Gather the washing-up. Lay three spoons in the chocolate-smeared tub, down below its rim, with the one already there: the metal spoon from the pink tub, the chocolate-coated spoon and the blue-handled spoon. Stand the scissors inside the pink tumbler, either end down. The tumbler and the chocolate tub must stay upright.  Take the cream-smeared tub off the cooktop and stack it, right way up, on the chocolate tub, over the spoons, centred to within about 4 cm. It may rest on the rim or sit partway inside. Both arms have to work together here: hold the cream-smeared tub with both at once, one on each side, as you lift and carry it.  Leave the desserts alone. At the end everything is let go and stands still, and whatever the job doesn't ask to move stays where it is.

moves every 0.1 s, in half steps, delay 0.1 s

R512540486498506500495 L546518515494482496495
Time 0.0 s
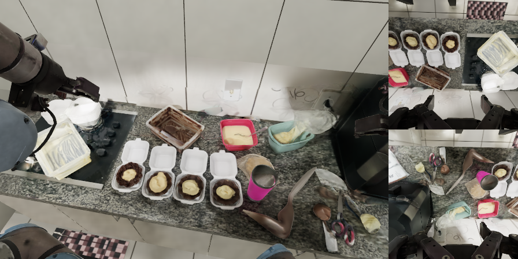C550 R604596325509587549401501515088 L427596356510587548401502516088

R526578470498512502495 L592534527488466490495
R543624455496518502489 L639554544482448486490
R553658441496522502489 L671564553478436482490
R559678435494526502488 L691572559476428480488
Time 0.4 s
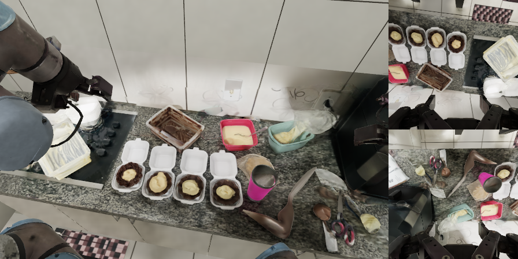C550 R607604322510587548402501519083 L435600359507589545400506504084

R561690429494526502489 L701576559474424480490
R563696427494528504488 L707578561474422480488
R563698427494528504489 L709580561474422480489
R565700427494528504488 L711580561474422480488
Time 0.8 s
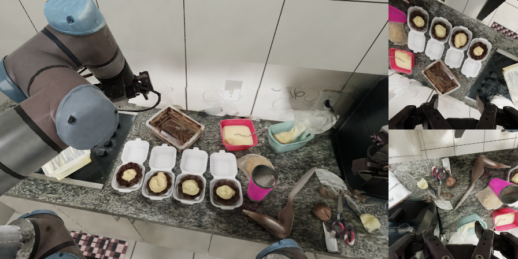C550 R614626314514588545404500530072 L459608367502593537405514472073

R565700427494528502488 L711582561474422480489
R567700431494526502490 L713582561474422478487
R567700437494526502490 L711582561472420478489
R571698453496520502494 L713582561472420478487
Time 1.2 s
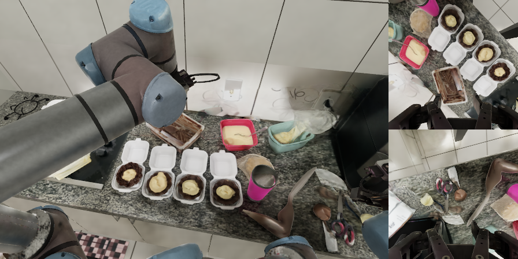C550 R622650305518590540409500540060 L484618374500596527421517442063

R571696465496516502494 L711582563472420478489
R566676479498512502500 L713582563472422480488
R560656491498508502500 L713582563472422480490
R546620497 L713582563472422480488
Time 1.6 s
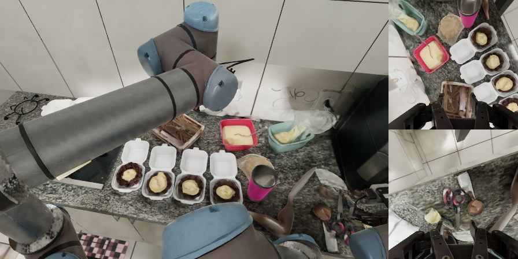C550 R631673301520590538412500547054 L510627382502599516446515417051

R534590501 L713582563472422480490
R520558500 L709588559474424480489
R512534500 L707594557476428480490
R506518500 L699606549480440484492
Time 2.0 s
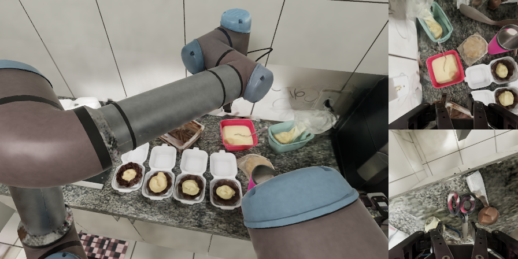C550 R636685301520591537412500548054 L535637390507600507477508403041

R502510500 L693616541482450486494
R500504500 L668616529488466490500
L644614520492478494500
L608594512496486496500
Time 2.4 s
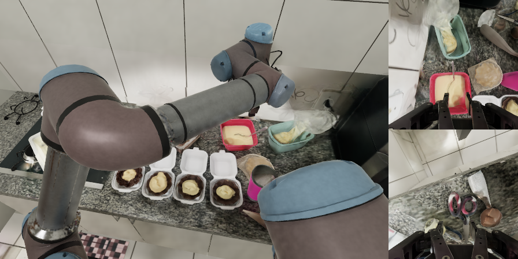C550 R637687301520591537413500548054 L558650395513599501499502400034

L580576505498492498500
L552550503
L530532500
L518518500
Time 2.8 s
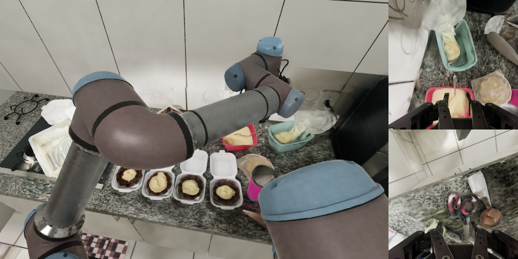C550 R637687301520591537413500549054 L568659396514599501503500400034

L510510500
L506506500
L504502500
hold
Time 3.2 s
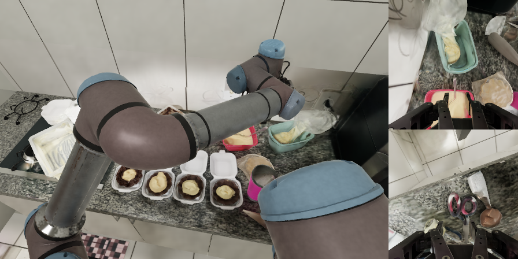C550 R636687301520591537413500549054 L570661396514599501503500400034

hold
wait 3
R502528502 L514530502500498500500
R502556506 L532558506500496500500
R500572506 L540582509500494500500
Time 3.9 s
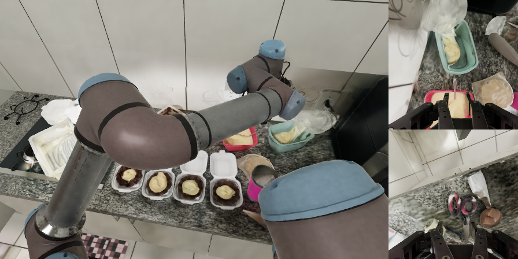C550 R637688301520591537413500549054 L571662396514599501504500400034

R500578504 L542594509500494500500
R498572502 L532588506
R498564502 L520580504
R498548500 L512560504
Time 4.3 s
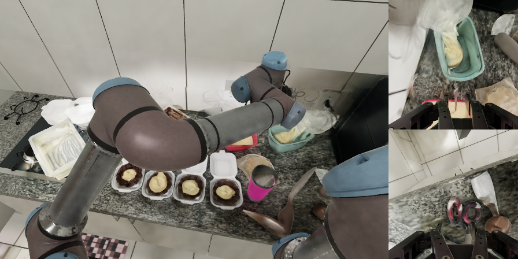C550 R637696301520591537413500548054 L575672397514599501506500400034

R498536500 L504544502
R498524500 L502528502
R498514500 L500516500
R498508500500500500460 L498510500500498500466
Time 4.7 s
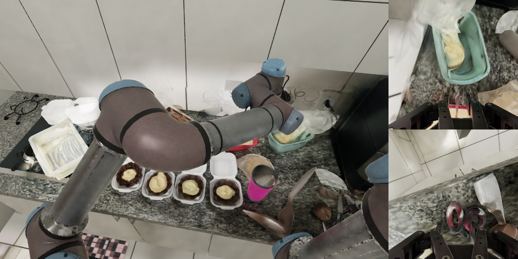C550 R637701301520591537413500548054 L577678398514599501506500400034

R498504500500500500460 L498506500500498500466
R498502500500500500460 L498504500500500500466
hold
R498502500500500500460 L500500500500500500478
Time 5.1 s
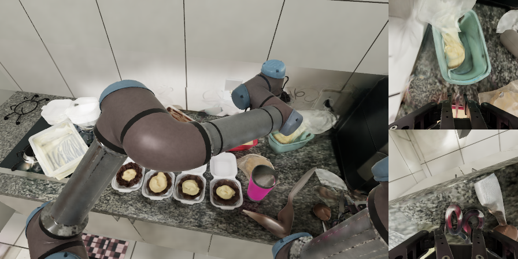C550 R637702302521591537413500548044 L577679397514599501507500400016

R498502500500500500460 L500500500500500500491
R498502500500500500460 L500500500500500500492
L500500500500500500492
hold
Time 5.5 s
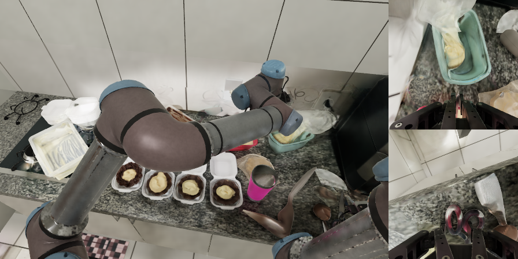C550 R637702302521590537413501548043 L577679397514599501507500400009

hold
R496470498 L500460500
R496438498 L500422500
R480394502494498502490 L498378500
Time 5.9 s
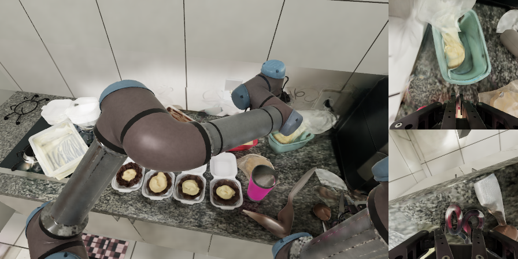C550 R637701302521591537413500548043 L576678397514599501507500400009

R464360503490496502490 L500338502
R434334507482494502490 L460344501502508506492
R410316509476492502490 L422356499504514514492
R392308516464488503490 L366402498506524524492
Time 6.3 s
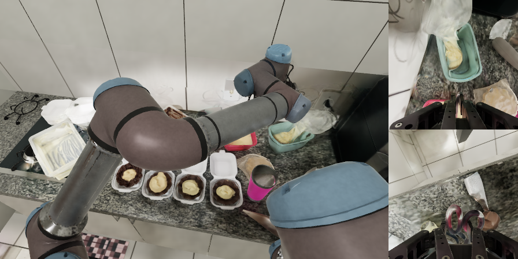C550 R633687302519592534412501547042 L575663397513599501506500400009

R382302522452484505490 L324442497508532532492
R379304534432478509490 L294476497507538536492
R379304544416472509490 L278500497507542540492
R383310552402466510490 L270510496507544542492
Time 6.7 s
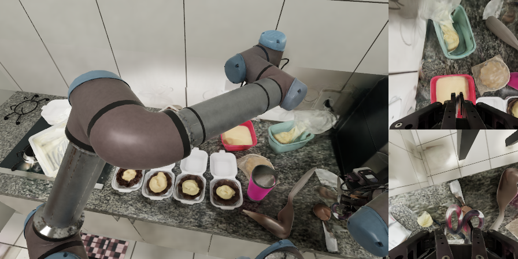C550 R620664305514598516409507541042 L557655397501600503494503400009

R389316560394462510490 L266516496507544542492
R389322568388460510490 L264518496507544542492
R387328572386460512490 L264518496507544542492
R371342582386460512490 L268528504507540538492
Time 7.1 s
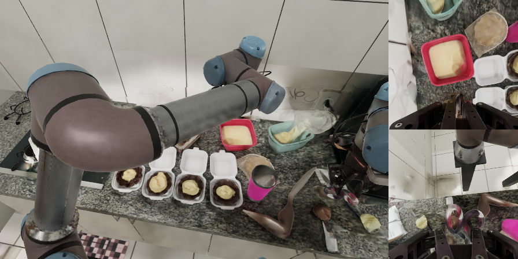C550 R606642312509597475404514522042 L529657397484598507475503403009

R355356588388460512490 L276538511507536534492
R339386594398464510490 L304550521506528526492
R325412595406466509490 L330556527506520520492
R333442587424472507490 L374550526504512512492
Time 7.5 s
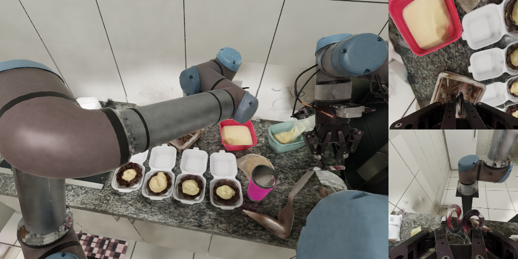C550 R590625322511576436401513499042 L502662398471595513460501408009

R343462580436478507490 L408542525502506506492
R375478560454484505490 L442528517
R403486545466490503490 L466514511
R438492527480494502490 L482506506
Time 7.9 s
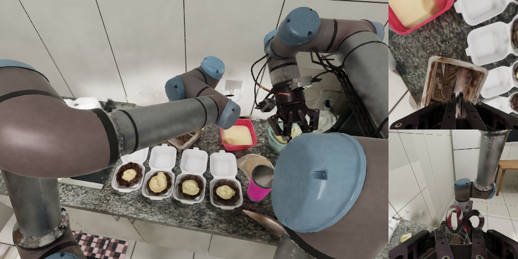C550 R571620332516556419401508486042 L489668401468593515457500410009

R464496515488496500490 L492500504
R480498508494498500490 L496498502
R490498504 L498496502
R496498502 L500496502
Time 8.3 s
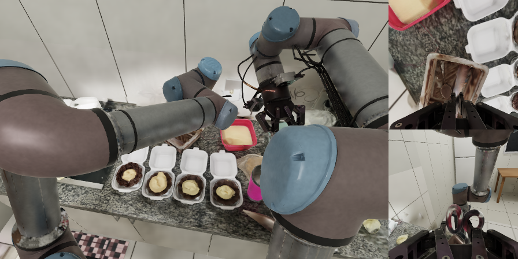C550 R565619335518550415402507483042 L488669401468593515456500410009

hold
hold
hold
hold
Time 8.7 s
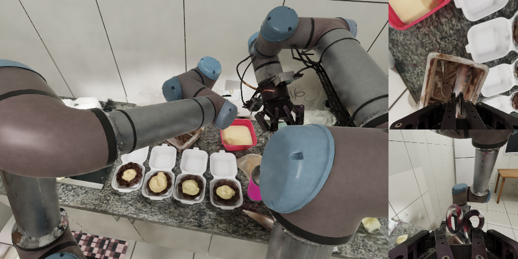C550 R565619335518550415402507483042 L488668401468594515457500410009

hold
R502526500496500498490 L504532502
R504554500492500494490 L508566504
R506592500492500494490 L508604504500498502492
R504620500492500496490 L506634502
R504638500 L504638500
R502648498 L502638498
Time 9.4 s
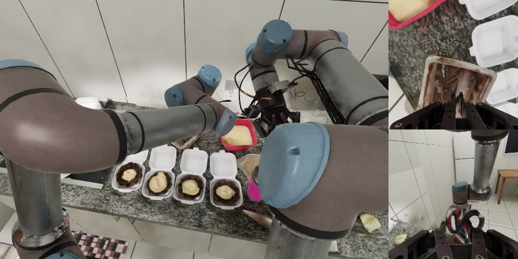C550 R565628335519547414402508483042 L489678402468593516457500410009

R502650498 L500614498
R502648498 L500590498
R502626498 L500560496
R502606498 L500538496
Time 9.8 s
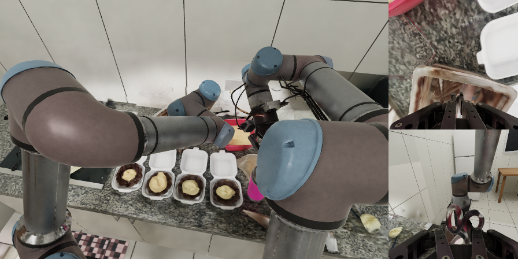C550 R565646335519546413402508483042 L489691402468593516457500410009

R502578498 L500524496
R502556498 L498514496
R502534498500500500514 L498510498500500500518
R502520498500500500512 L498506498500500500518
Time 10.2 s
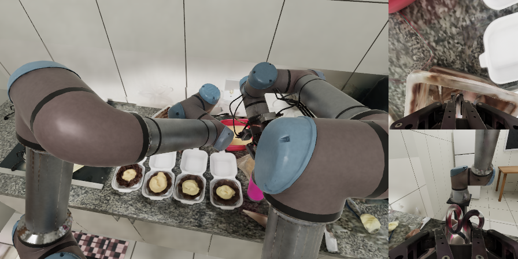C550 R565656335519546413402508483042 L489694402468593515457500410009

R502510498500500500512 L500504498500500500518
R502506498500500500512 L500502498500500500518
R502504498500500500509 L500500500500500500511
hold
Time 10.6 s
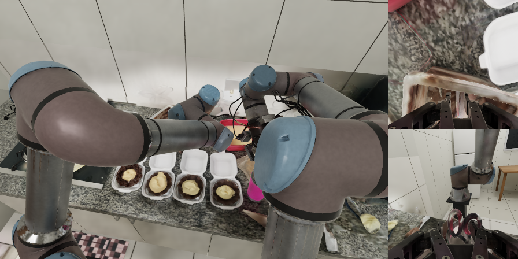C550 R565658335519546413402508483054 L489695402468593515457500410027

hold
hold
hold
hold
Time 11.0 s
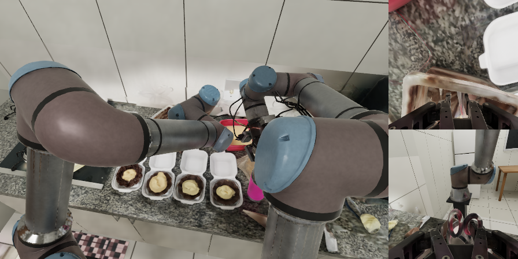C550 R566658335519546413402508483054 L489695402467593515457500410027

R494498526 L500462500
R489498550 L500426500
R485464562 L498386500
R483428566 L496356502500504500500
R508412530518504500500 L456356501502522496500
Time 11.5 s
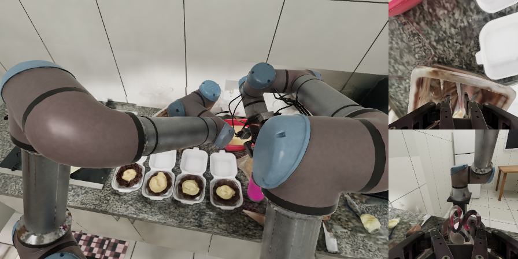C550 R565657339519546413402508483054 L489688402467593515457500410027

R534406495538506503500 L416364501502540494500
R571448447566510505494 L368390500504560490500
R601490412588512507494 L334414499504576488500
R622532386602514508491 L312434499506586486504
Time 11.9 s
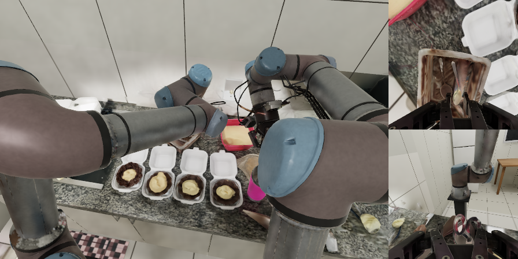C550 R569647340516558420401509486054 L480672402472594520445501417027

R632558374610516510491 L300446499506592486500
R638572366614516508493 L294452497508596486506
R638580364616516508494 L290454497508596486506
R640588368614516508493 L290454495508598486505
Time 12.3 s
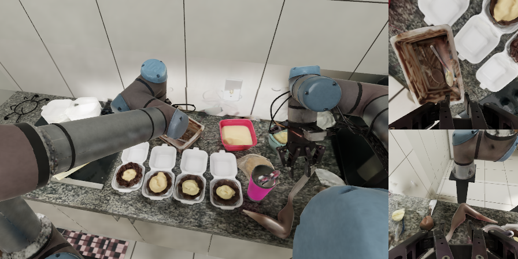C550 R585653325508587452400508497045 L457665403487595529418507443030

R640594374612516506494 L290454495508598486500
R638610396596514505495 L290454495510598484500
R633624416582512501500 L290454495510598484500
R615626446560508499500 L290452495510598484500
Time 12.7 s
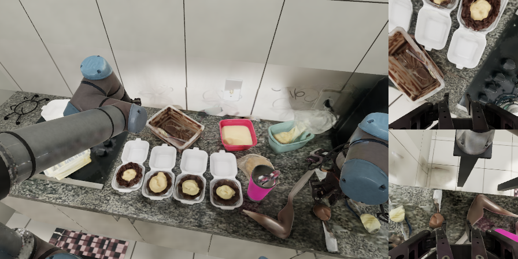C550 R602664310501600495400502507039 L432660402506594532403513480034

R599622468540506499500 L290450495510598484500
R572598485524502498500 L290454495508598484505
R550576495514502498500 L288454495508596484505
R530550498506500500500 L288458495508594484506
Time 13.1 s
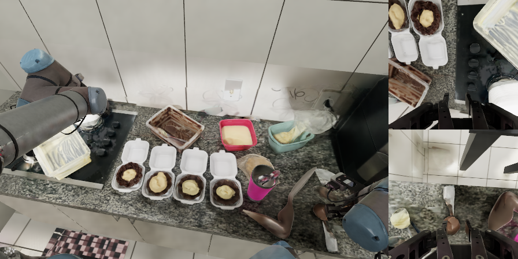C550 R614679305502599515401500510037 L406655402525592528404520521034

R516530500 L286462493508592484506
R508516502 L286480493508582484500
R504508502 L284496493506574486500
R502504502 L292522493506556488500
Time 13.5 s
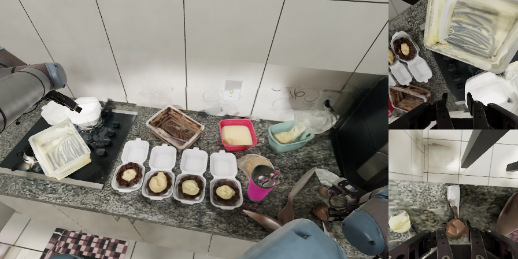C550 R617683305502599517401500510037 L381651402540590518421524556040

L298544493504542492500
L326556493502528494500
L348562494502516496500
L386554494500508498500
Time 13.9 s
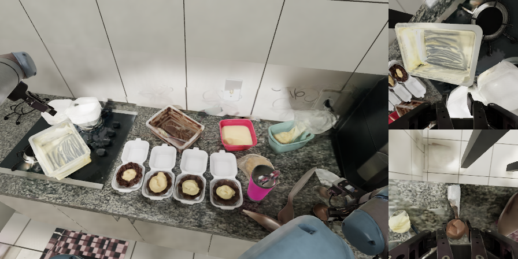C550 R617684305502599517401500510037 L357654401546588511434526571040

L416544495
L446530497
L468520498
L482512500
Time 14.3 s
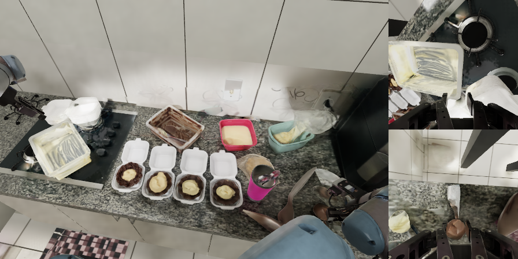C550 R617684305502599517401500510037 L345660401547588510436526573040

L492506500
L496504500
hold
hold
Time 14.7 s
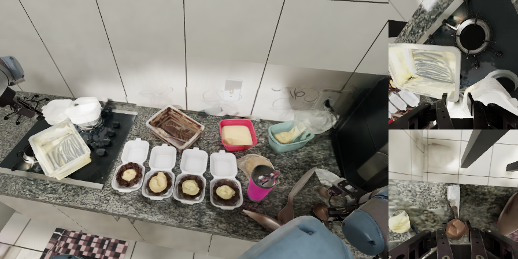C550 R617684305502599517401500510037 L344661401547588510436526573040

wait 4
R498532500
R498562502502496500500
R496584500
R494596500
R496588500
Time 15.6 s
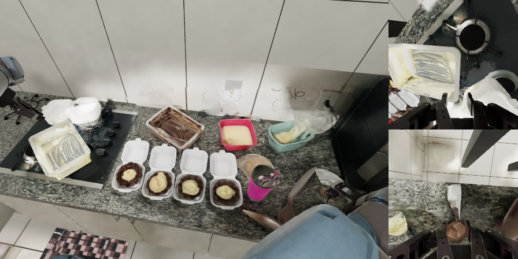C550 R617689305502598517400500509037 L344661401547588510436526573040

R496578498
R496558498
R496542498
R498526498
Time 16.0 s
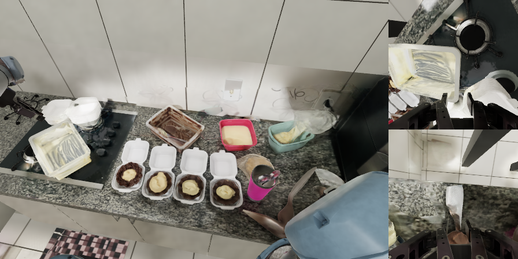C550 R617699305502598518400500508037 L344661401547588510436526573040

R498516498
R498508500500498500463
R498506500500498500463
R498504500500498500463
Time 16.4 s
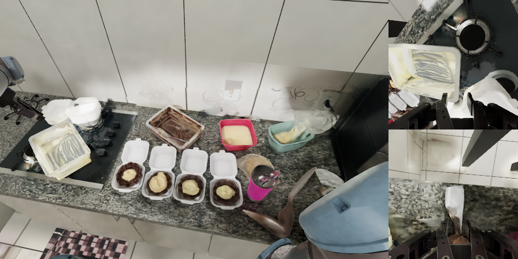C550 R617701305502598518400500508037 L344661401547588510436526573040

hold
R498502498500500500479
R496502498498500502480
R496502498498500502480
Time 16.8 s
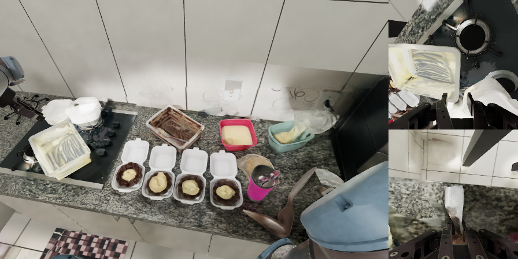C550 R617701306502598518400501508020 L344661401547588510436526573040

R496502498498500502480
R496502498
hold
hold
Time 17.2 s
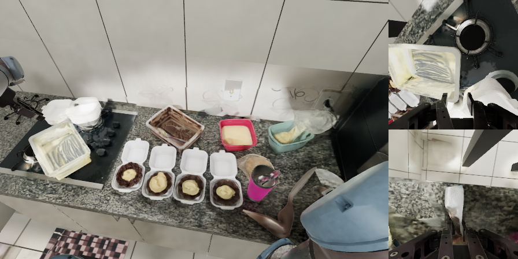C550 R617701306502598518400501508020 L344661401547588510436526573040

R494464496
R490426494
R486380496
R482346500
R468320512502496498490
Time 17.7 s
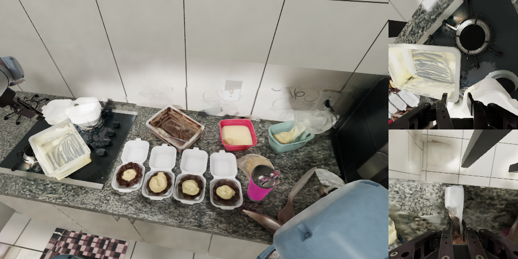C550 R616694305501599517400500508020 L344661401547588510436526573040

R456302523502494498490
R445292535502492498490
R437286543502490498490
R423292557500486498490
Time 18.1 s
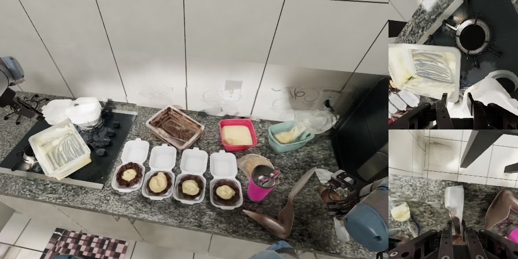C550 R612672308501598518400500505020 L344661401547588510436526573040

R411300567502484498490
R389324586502480498490
R370346602502476496490
R352384618502474496490
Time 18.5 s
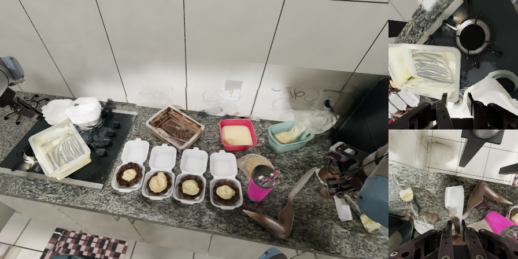C550 R602648316501598519400501499020 L344661401547588510436526573040

R340414630502470496490
R332446637502468496490
R326468643504468496490
R324486645504468496490
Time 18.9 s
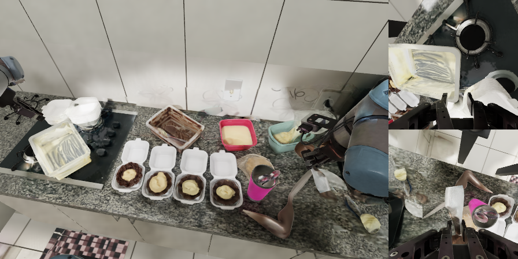C550 R584636331500598519401503487020 L344661401547588510436526573040

R322498647504468496490
R322510647504466496490
R322518647502466496490
R322528647502466496490
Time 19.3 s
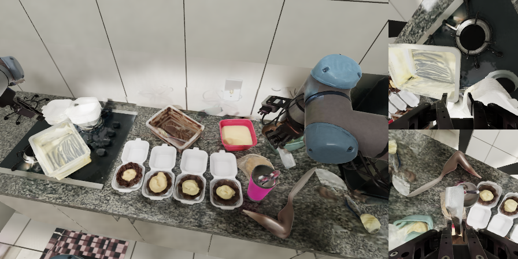C550 R563636349499598521404505473020 L344661401547588510436526573040

R322536647502468496490
R324544645504468496490
R324552643504468496490
R326558643504468496490
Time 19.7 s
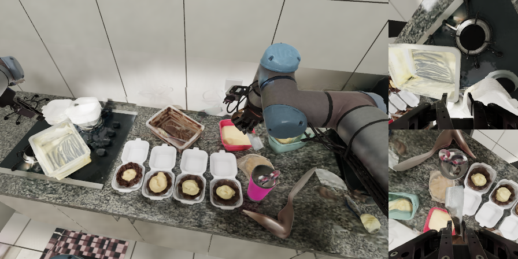C550 R542640367498598521409507460020 L344661401547588510436526573040

R328562643504468496490
R328566643504468496490
R330568641504468496490
R330568641502468496490
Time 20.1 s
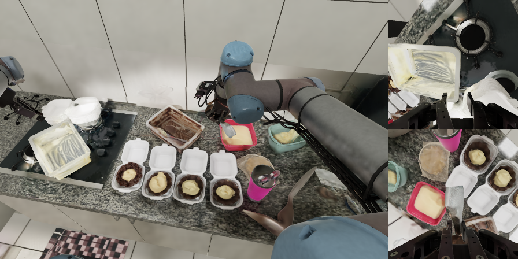C550 R521647385496597523415509448020 L344661401547588510436526573040

R330570641502468496490
R332576633502472496490
R332582627502474496490
R348582606502480496490
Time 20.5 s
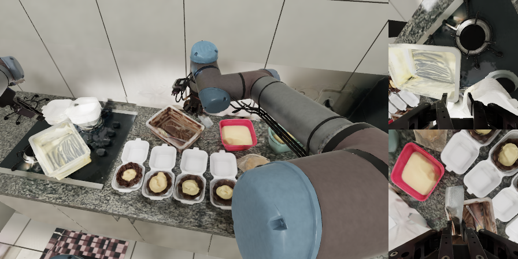C550 R501655402495597523423511438020 L344661401547588510436526573040

R365580588502486498490
R395566562500492498490
R421554545
R450536527
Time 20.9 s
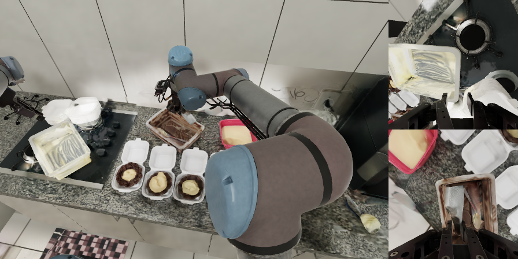C550 R484665413494597523427512432020 L344661401547588510436526573040

R472522516
R486510508
R494504504
hold
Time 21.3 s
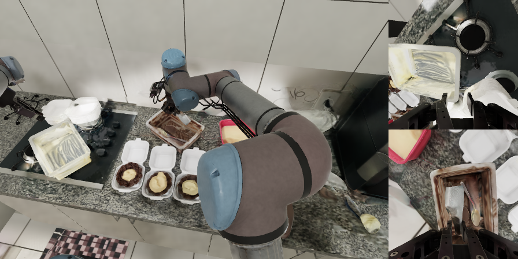C550 R480668416494597523428512432020 L344661401547588510436526573040

hold
hold
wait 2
R490532504500498500490
R478566508
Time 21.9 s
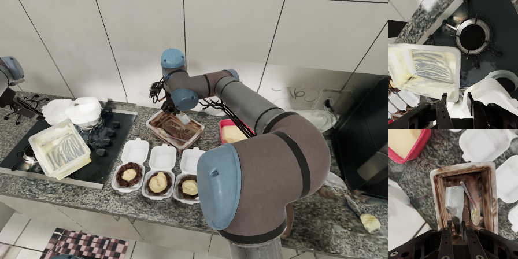C550 R480668416495597523428512432020 L344661401547588510436526573040

R478602510502496500490
R480628508
R486638504
R492640502
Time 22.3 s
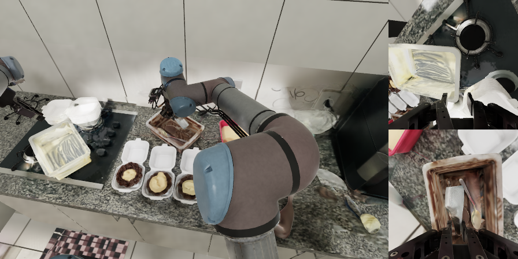C550 R477679417494597523428512431020 L344661401547588510436526573040

R496616500
R498590498
R500560498500500500517
R500536498500500500517
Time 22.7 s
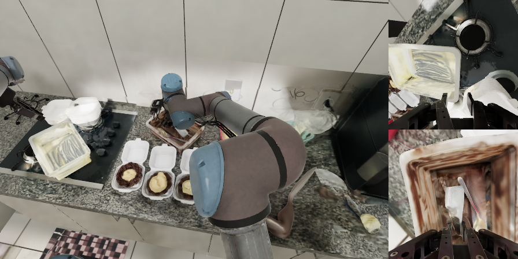C550 R476693417494597524429512431020 L344661401547588510436526573040

R500520498500500500517
R500510498500500500517
R500506498500500500509
hold
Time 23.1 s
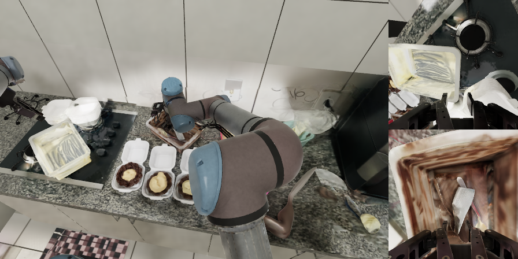C550 R476696417494597524429513431037 L344661401547588510436526573040

hold
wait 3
R502460502
R502422502
R504378500
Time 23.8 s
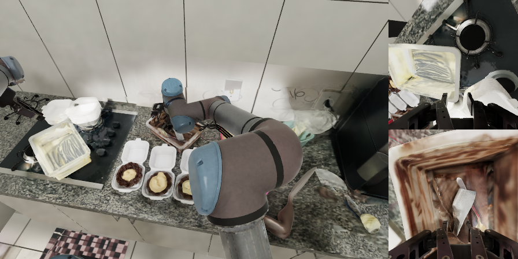C550 R476696417494597523429512431036 L344661401547588510436526573040

R508342500
R546346475498502502500
R583356451
R625382426496506502500
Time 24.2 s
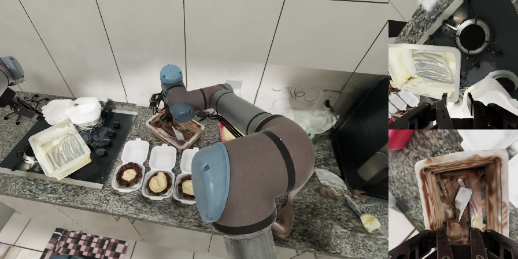C550 R478681416494597523429512431036 L344661401547588510436526573040

R653408406496508502500
R672426395496510502500
R682436389496510500500
R686442387496510500500
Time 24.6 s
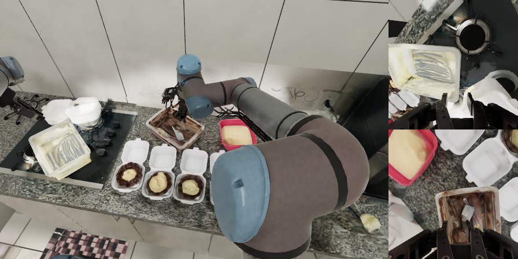C550 R495668406494598521427510433036 L344661401547588510436526573040

R688444385496510500500
R690446383494510502500
R690448383494510502500
R690452381494510502500
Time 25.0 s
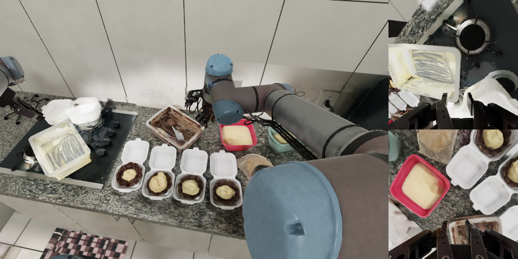C550 R518662392495598519424509436036 L344661401547588510436526573040

R690454381494510502500
R690460381496508502500
R690464381496508502500
R690470379496510502500
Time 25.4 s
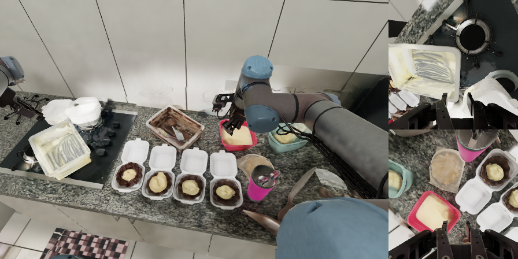C550 R541656378495598517421507439036 L344661401547588510436526573040

R690476379496510500500
R692482379494510500500
R692490379494510500500
R692498379494510502500
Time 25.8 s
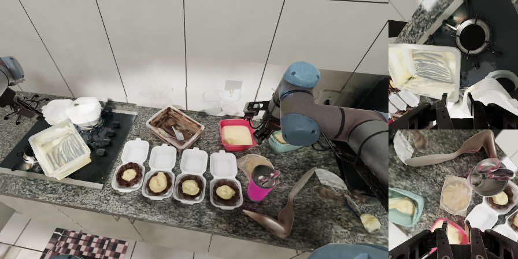C550 R564653364496599515419506442036 L344661401547588510436526573040

R692504379494510502500
R690514379496510502500
R690520379496510502500
R690528379496510502500
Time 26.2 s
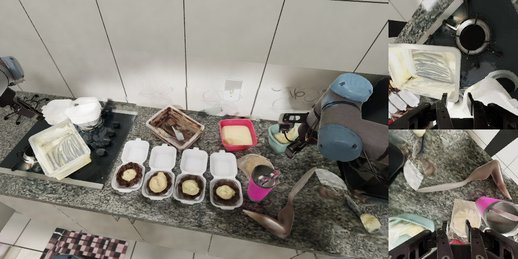C550 R588654349496599513417504445036 L344661401547588510436526573040

R690532379496510500500
R688538381496510500500
R688542381494510500500
R686550383494510500500
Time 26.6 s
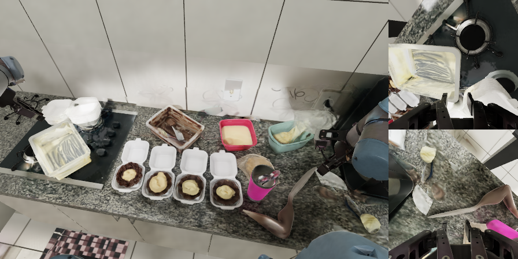C550 R611658335496599511414502448036 L344661401547588510436526573040

R688556383494510500500
R676580399496508502500
R665602413496508502500
R633616442498506502500
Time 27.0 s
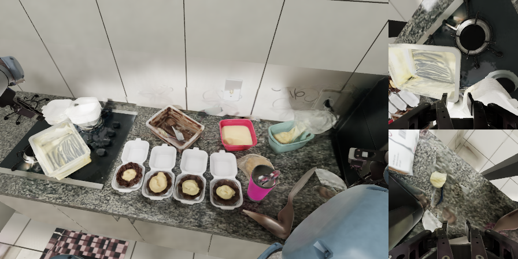C550 R633665322496600509412501452036 L344661401547588510436526573040

R603624464
R568606483
R544586495
R526556498
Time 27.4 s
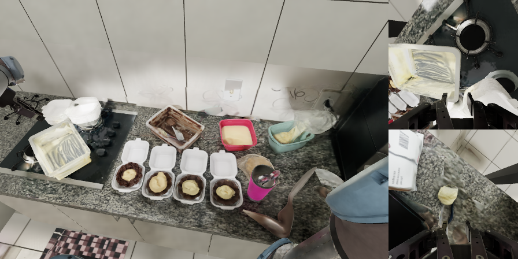C550 R647679317496600508411500454036 L344661401547588510436526573040

R514534500
R508518500
R504508500
R502504500
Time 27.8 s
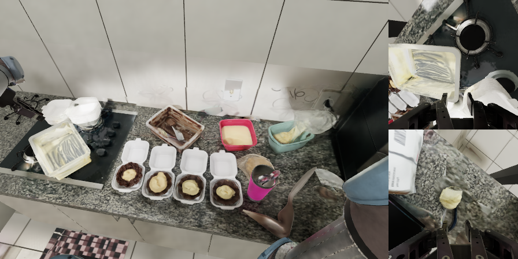C550 R649684317496600508411500454036 L344661401547588510436526573040

hold
hold
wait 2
R498530500500502500500
R496562502498504500500
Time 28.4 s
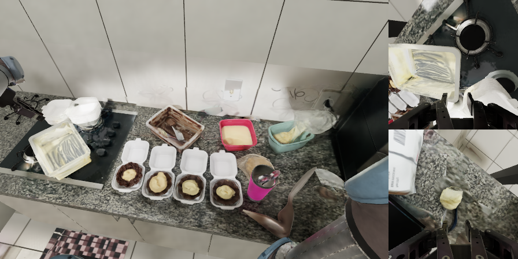C550 R649685317496600508411500454036 L344661401547588510436526573040

R496582504498506500500
R496592504498506500500
R494584504
R496574502
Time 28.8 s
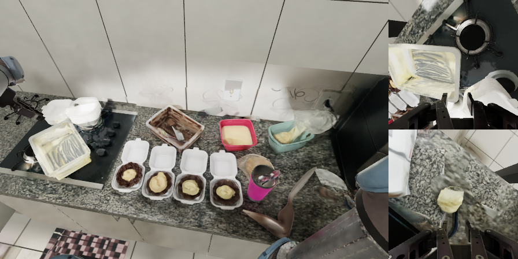C550 R649693317496600508410500456036 L344661401547588510436526573040

R496556502
R498540502
R498524502
R498514502
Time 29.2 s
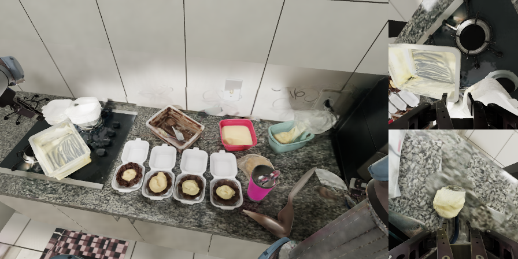C550 R649701317496600508410500457036 L344661401547588510436526573040

R498508502500500500464
R498504500500500500464
R498502500500500500464
hold
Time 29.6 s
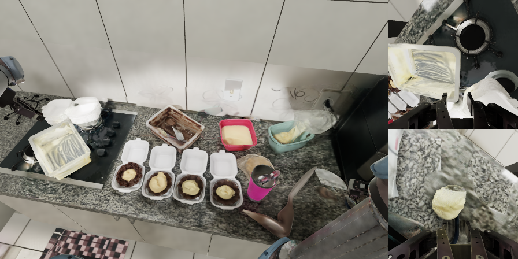C550 R648702317496600508410500457028 L344661401547588510436526573040

R498500500500500500480
R500498500500500500485
R500498500500500500485
R500498500500500500485
R500462498
R498424496
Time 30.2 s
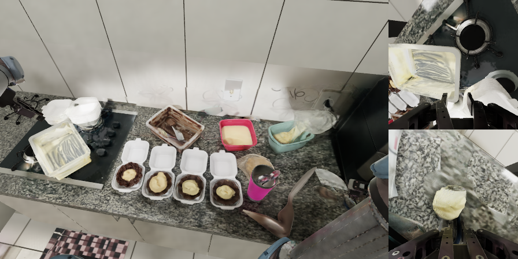C550 R648702317496600507410499457015 L344661401547588510436526573040

R490380498
R482348502502498498490
R452334519502496500490
R423326535504494500490
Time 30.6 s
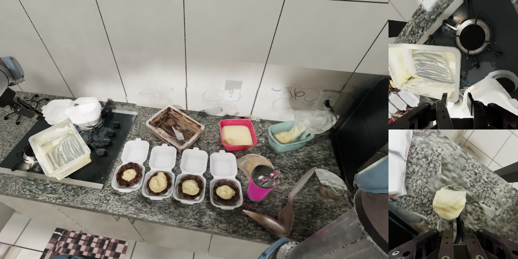C550 R647690317496600507410499456015 L344661401547588510436526573040

R397326552504492502490
R379328562504492502490
R367332568504490502490
R361336572504490502490
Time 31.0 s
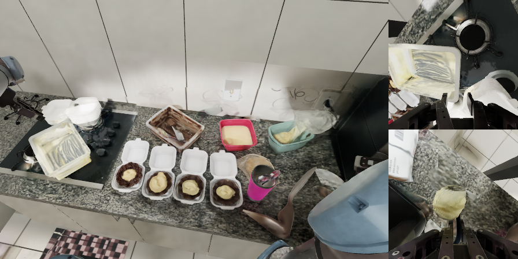C550 R636670322495600508411499454015 L344661401547588510436526573040

R351346578506488502490
R343356582506488502490
R333376587506488502490
R323392593506486504490
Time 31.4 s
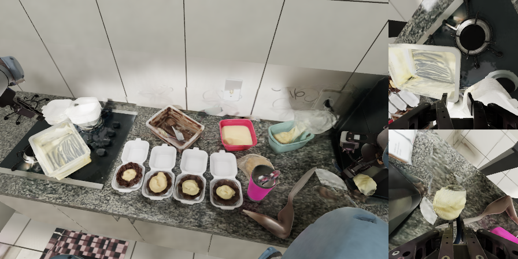C550 R618651332493599510414499450015 L344661401547588510436526573040

R314416597506486504490
R308434601506486504490
R302456603506486504490
R300474605506486504490
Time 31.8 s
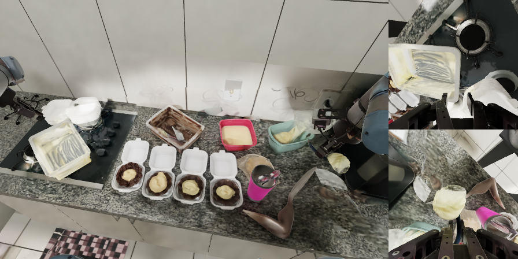C550 R597640343491599512417499445015 L344661401547588510436526573040

R298488607506486504490
R298498607506484504490
R296508607506484504490
R296514607506484504490
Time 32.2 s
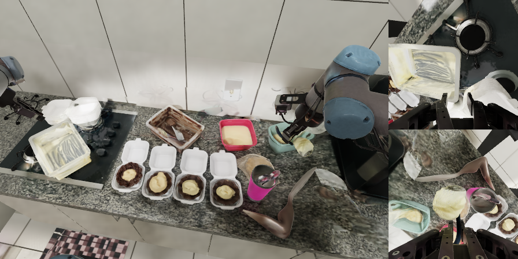C550 R573638356489599513420499440015 L344661401547588510436526573040

R296522607506484504490
R298530607506486504490
R298538607506486504490
R300544605506486504490
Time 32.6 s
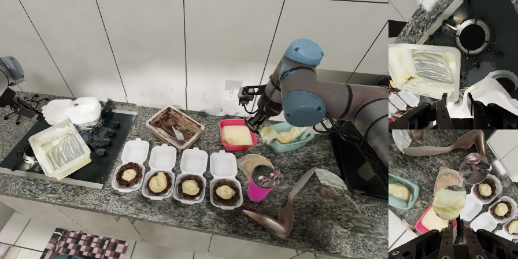C550 R549641369487598515424499435015 L344661401547588510436526573040

R300550605506486504490
R300556605506486506490
R300558605506486506490
R302560605506484506490
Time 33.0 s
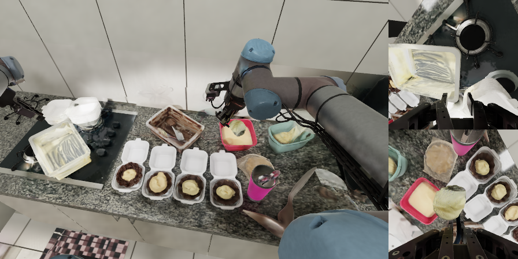C550 R525647381484597516428500430015 L344661401547588510436526573040

R302562603506484504490
R302564603506484504490
R308570599504486504490
R312576597504488504490
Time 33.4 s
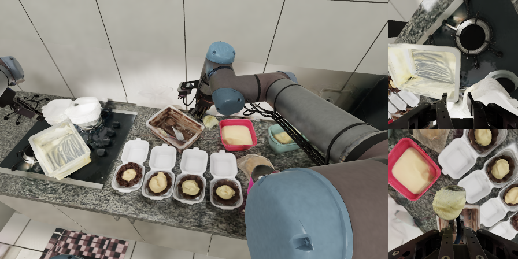C550 R501654394481597517433500426015 L344661401547588510436526573040

R335578583504492502490
R355578572502494502490
R389566554
R419554541
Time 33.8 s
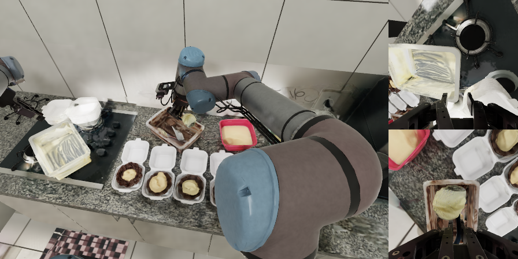C550 R481663404479596517436500423015 L344661401547588510436526573040

R450536525
R470522516
R484512510
R492506506
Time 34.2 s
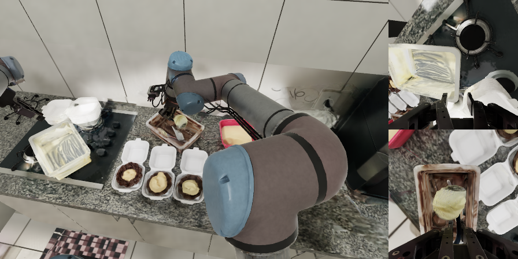C550 R473668408479596517437500423015 L344661401547588510436526573040

R496502504
R498500504
hold
hold
hold
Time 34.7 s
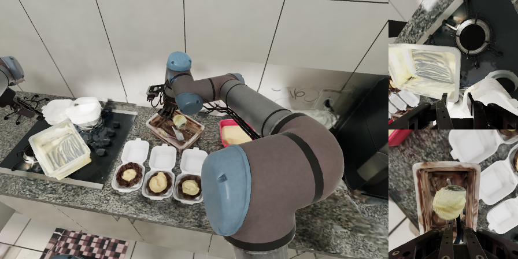C550 R472668408479596517437500423015 L344661401547588510436526573040

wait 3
R500532500
R500564502
R500600500
R500626500
R500630500
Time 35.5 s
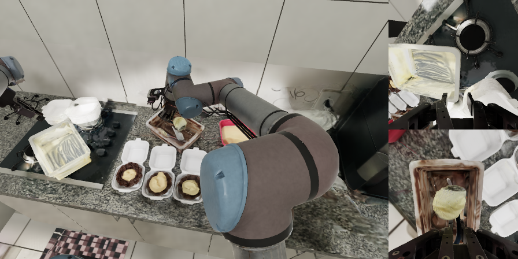C550 R472674409479596518437500423015 L344661401547588510436526573040

R500628498
R500604498
R500582498
R500554498500500500514
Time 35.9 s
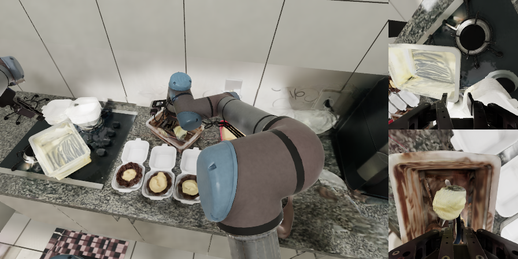C550 R472689409479596518437500423015 L344661401547588510436526573040

R500532498500500500512
R500518498500500500512
R500510496500500500512
R500506496500500500505
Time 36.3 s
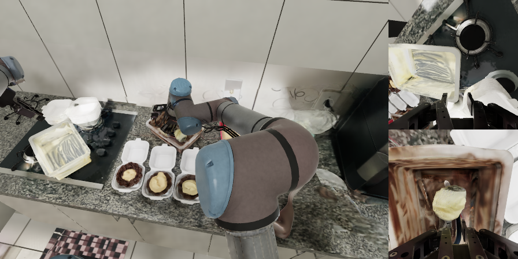C550 R472694409479596518437500423024 L344661401547588510436526573040

R500504498
hold
hold
hold
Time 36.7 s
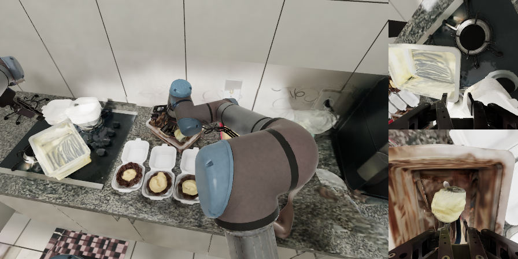C550 R472694409479596518437500423027 L344661401547588510436526573040

hold
R500460500
R500420500
R494376496498502500500
R490340496500504502500
R450346471492528508500
R413360447484550516500
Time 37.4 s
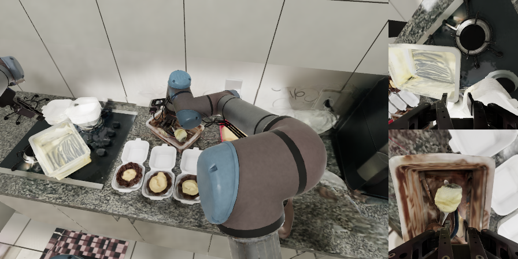C550 R472683408479596517436499423027 L344661401547588510436526573040

R371388420478574524505
R341410402472590528505
R324426389468602532507
R314436385466608531507
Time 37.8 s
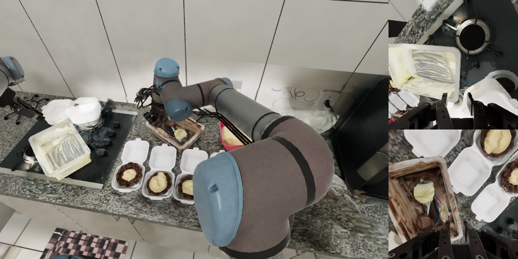C550 R458669400475596515418488444029 L344661401547588510436526573040

R308442381465610533505
R306444379465612533500
R306444379465612533505
R306444379465612535500
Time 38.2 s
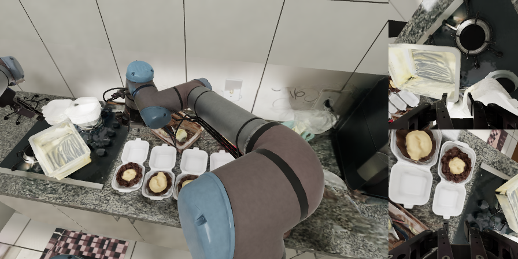C550 R436663386470594514405471489034 L344661401547588510436526573040

R306448379465610535505
R306454377465608533500
R312478371468598532500
R320496367472590528500
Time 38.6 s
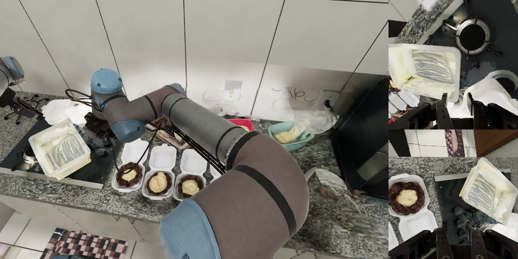C550 R412657371463592517416460536039 L344661401547588510436526573040

R348518376478568522500
R372536384484550516500
R407538411490530510500
R435536431494518506500
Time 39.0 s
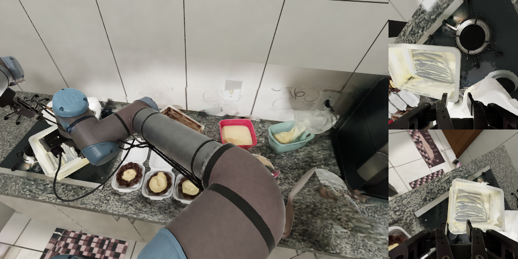C550 R393659356460590519436458564040 L344661401547588510436526573040

R461526455498510504500
R478518474
R488510486
R494506494
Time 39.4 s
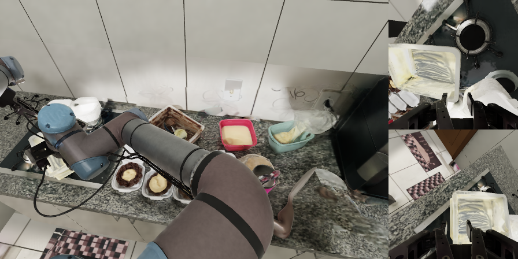C550 R387662350460589520440458568040 L344661401547588510436526573040

R498502498
hold
hold
hold
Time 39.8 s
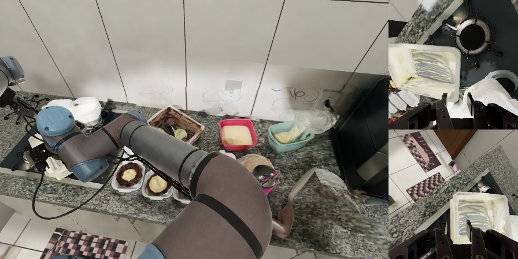C550 R386663349460589520441457568040 L344661401547588510436526573040

hold
R494524510500498498500 L504528494
R486550518 L506556488
R480570526500496500500 L510578484
R476578530 L512590482
R478574528 L512586482
R480566526 L512578484
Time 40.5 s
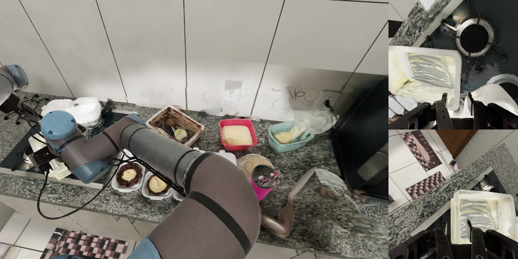C550 R384670351460589520440458568040 L345669399547588510436526573040

R484550520 L510560488
R488538516 L508546490
R492524512500500500460 L506530494500500498460
R494512508500500500460 L504520496500500498460
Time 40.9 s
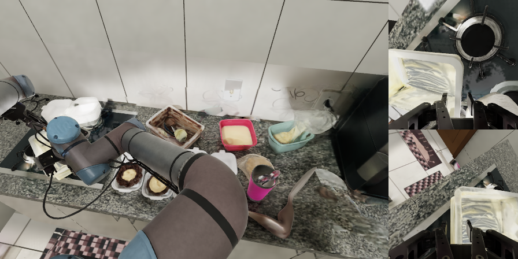C550 R382677353460589520439458567040 L346676397547588510436526573040

R498506506500500500460 L502512498500500500460
R498502504 L502508498
R500500504500500500475 L500504500500500500471
R500500502500500500486 L500504500500500500485
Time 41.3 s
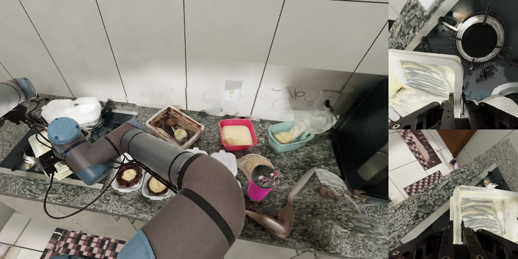C550 R382678354460589520439458567015 L346678397547588510436526573015

R500500502500500500486 L500502500500500500486
R500500502500500500486 L500502500500500500486
R502468500 L502470496500500500486
R506434496 L504438492
R526400494 L524404488
R544370493 L544374489
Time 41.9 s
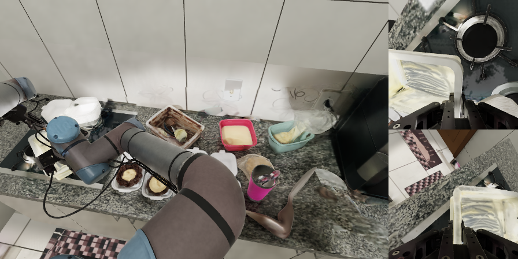C550 R382676354460590519439458568015 L346676397547588510436526573015

R582366495 L580370489
R614368496500498502490 L612372490
R646384506500496502490 L640388498500496500490
R666400517500494502490 L660404506
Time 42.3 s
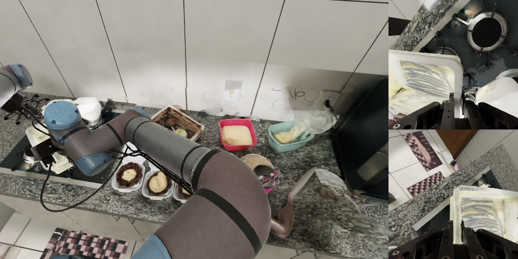C550 R390662353460590519439459567015 L354661396547588510436526573014

R681422535502494500490 L674426523500492498490
R689440549502492500490 L679444535500492498490
R693460563502492500490 L683462549500490498490
R695472573502490502490 L685476559500490500490
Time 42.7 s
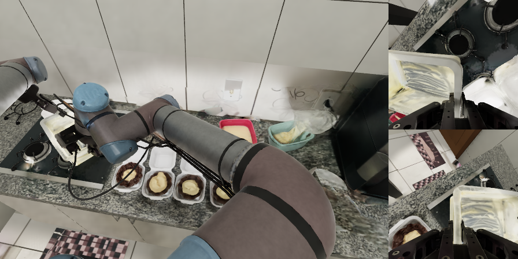C550 R411652357460590518437459566015 L374652398547588511434526571014

R695482581500490502490 L685484565500490500490
R697488585500490502490 L685490569500490500490
R695490587500490502490 L685492571500490500490
R695492587502490502490 L685494573500490498490
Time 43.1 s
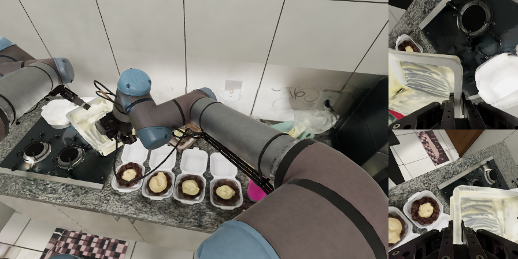C550 R435650366459590516434459563015 L396650406546588513431526568014

R695492589502490502490 L685494573500490498490
R695494589502488500490 L685496573500490498490
R693500585502490500490 L683504571500490498490
R689506581500490500490 L681510569500490500490
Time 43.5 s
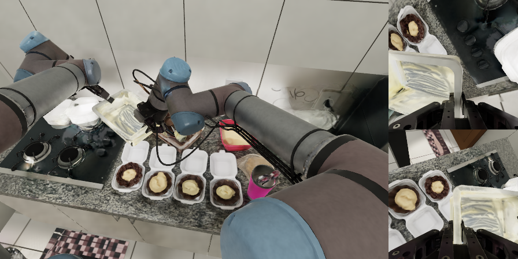C550 R458650377458590514432459560015 L418650415546588515428526565014

R681516575500492502490 L677520565500492500490
R675528569500494502490 L673530561
R659536558 L659540554
R645544552 L647546548
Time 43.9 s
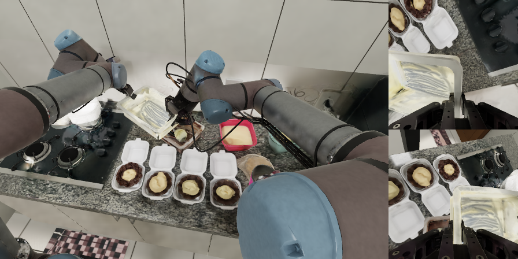C550 R481653387458590512430459558015 L439652423545588517426526562014

R613540538 L617542538
R586536527 L590536529
R554524517 L560522519
R532514510 L536512511
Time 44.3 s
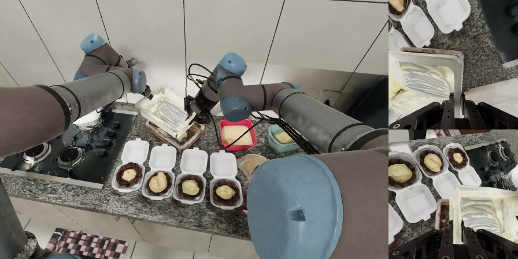C550 R496657392457590512429458557015 L453658428545588517426526562014

R516506506 L520504506
R506502502 L512500504
L508498502
L506498502
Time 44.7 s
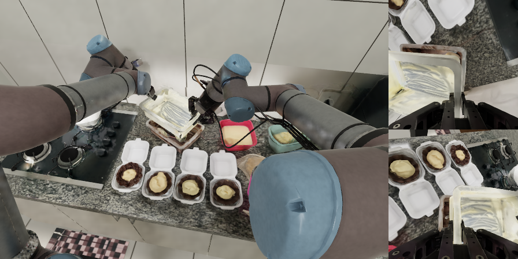C550 R499659393457590512429458557015 L456659429545588517426526562014

L504498500
L504498500
R498524500 L504522500
R498548500 L504546500
R498564500 L504562500
R498570498 L504568500
R498558498 L504556500
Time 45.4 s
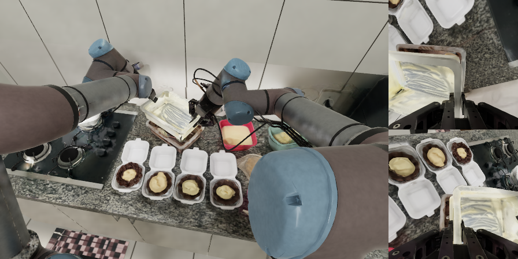C550 R499663393457589512429458557015 L456664429545588517426526562014

R498546498 L504544500
R498528498500498500523 L502528500500500498523
R498516498500498500523 L502516500500500498523
R498508498500498500523 L502506500500500498523
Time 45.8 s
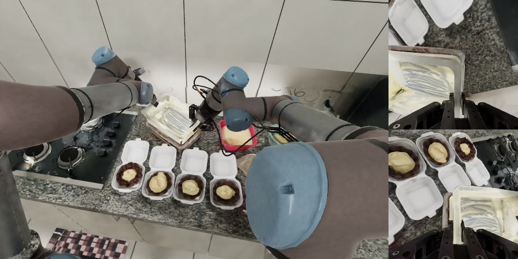C550 R499669393457590512429458557015 L457670429545588517426526562014

R498504500502500500523 L502502500500500500523
R498502498500500500514 L500500502500500500517
hold
hold
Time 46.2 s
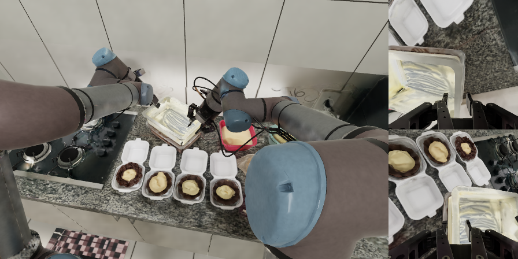C550 R499670393457589512429458557038 L457670429545588517426526562037

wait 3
R510470492 L494468504
R522442482 L486436510
R524412468502500500520 L474408508502500500520
R529394456502500500519 L464384503502500500520
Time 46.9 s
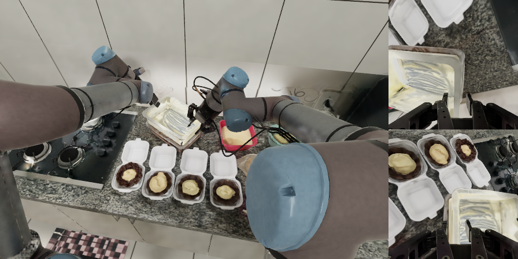C550 R499668392457590512429459557038 L456668430545588517426526562037

R523390446502500500540 L458380495502500500540
R517392442502500500540 L454382489502500500540
R513408448502500500535 L458400487502500500540
R509426456500500500530 L464418487500500500530
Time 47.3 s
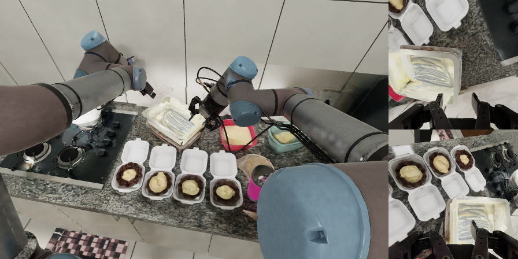C550 R502655386457590512429458557064 L452655430545588517426526562063

R506450470500500500516 L476444492500500500520
R504468482500500502510 L486464494500500498510
R504480492 L492478496
R502488496 L496486498
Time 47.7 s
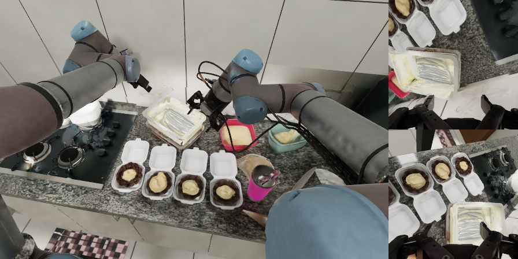C550 R503649381457590512429458557088 L448647428545588517426526562088

R502492500 L498492498
R502496500 L500494500
R502496502 L500494500
hold
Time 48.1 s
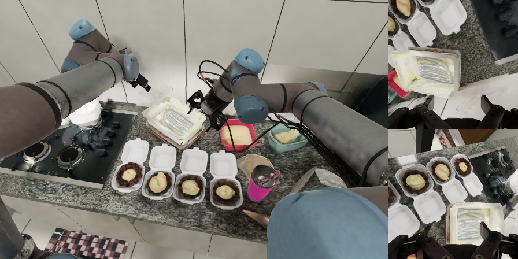C550 R503648381457589512429458557088 L448646428545587517426526562088

hold
hold
hold
hold
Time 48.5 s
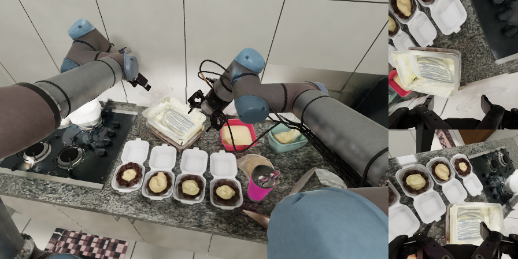C550 R503647381456589512429458557088 L448646428546587517426526562088

hold
hold
hold
hold
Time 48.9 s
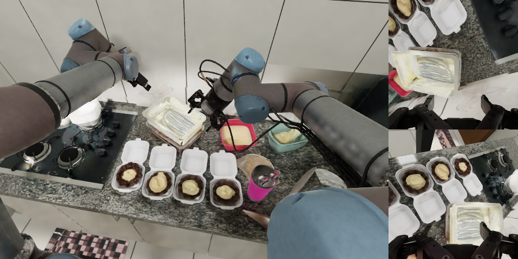C550 R503647381456589512429458557088 L448646428546587517426526562088

hold
hold
hold
hold
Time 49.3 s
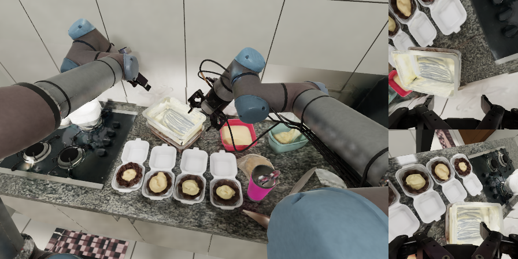C550 R503647381456589512429458557088 L448646428546587517426526562088

hold
hold
hold
hold
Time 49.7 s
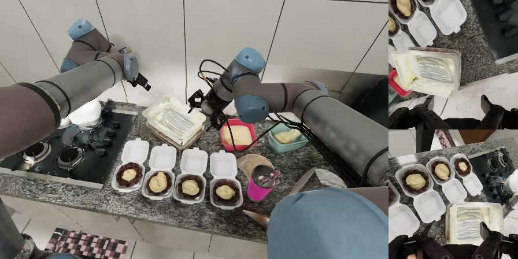C550 R503647381456589512429458557088 L448646428546587517426526562088

done
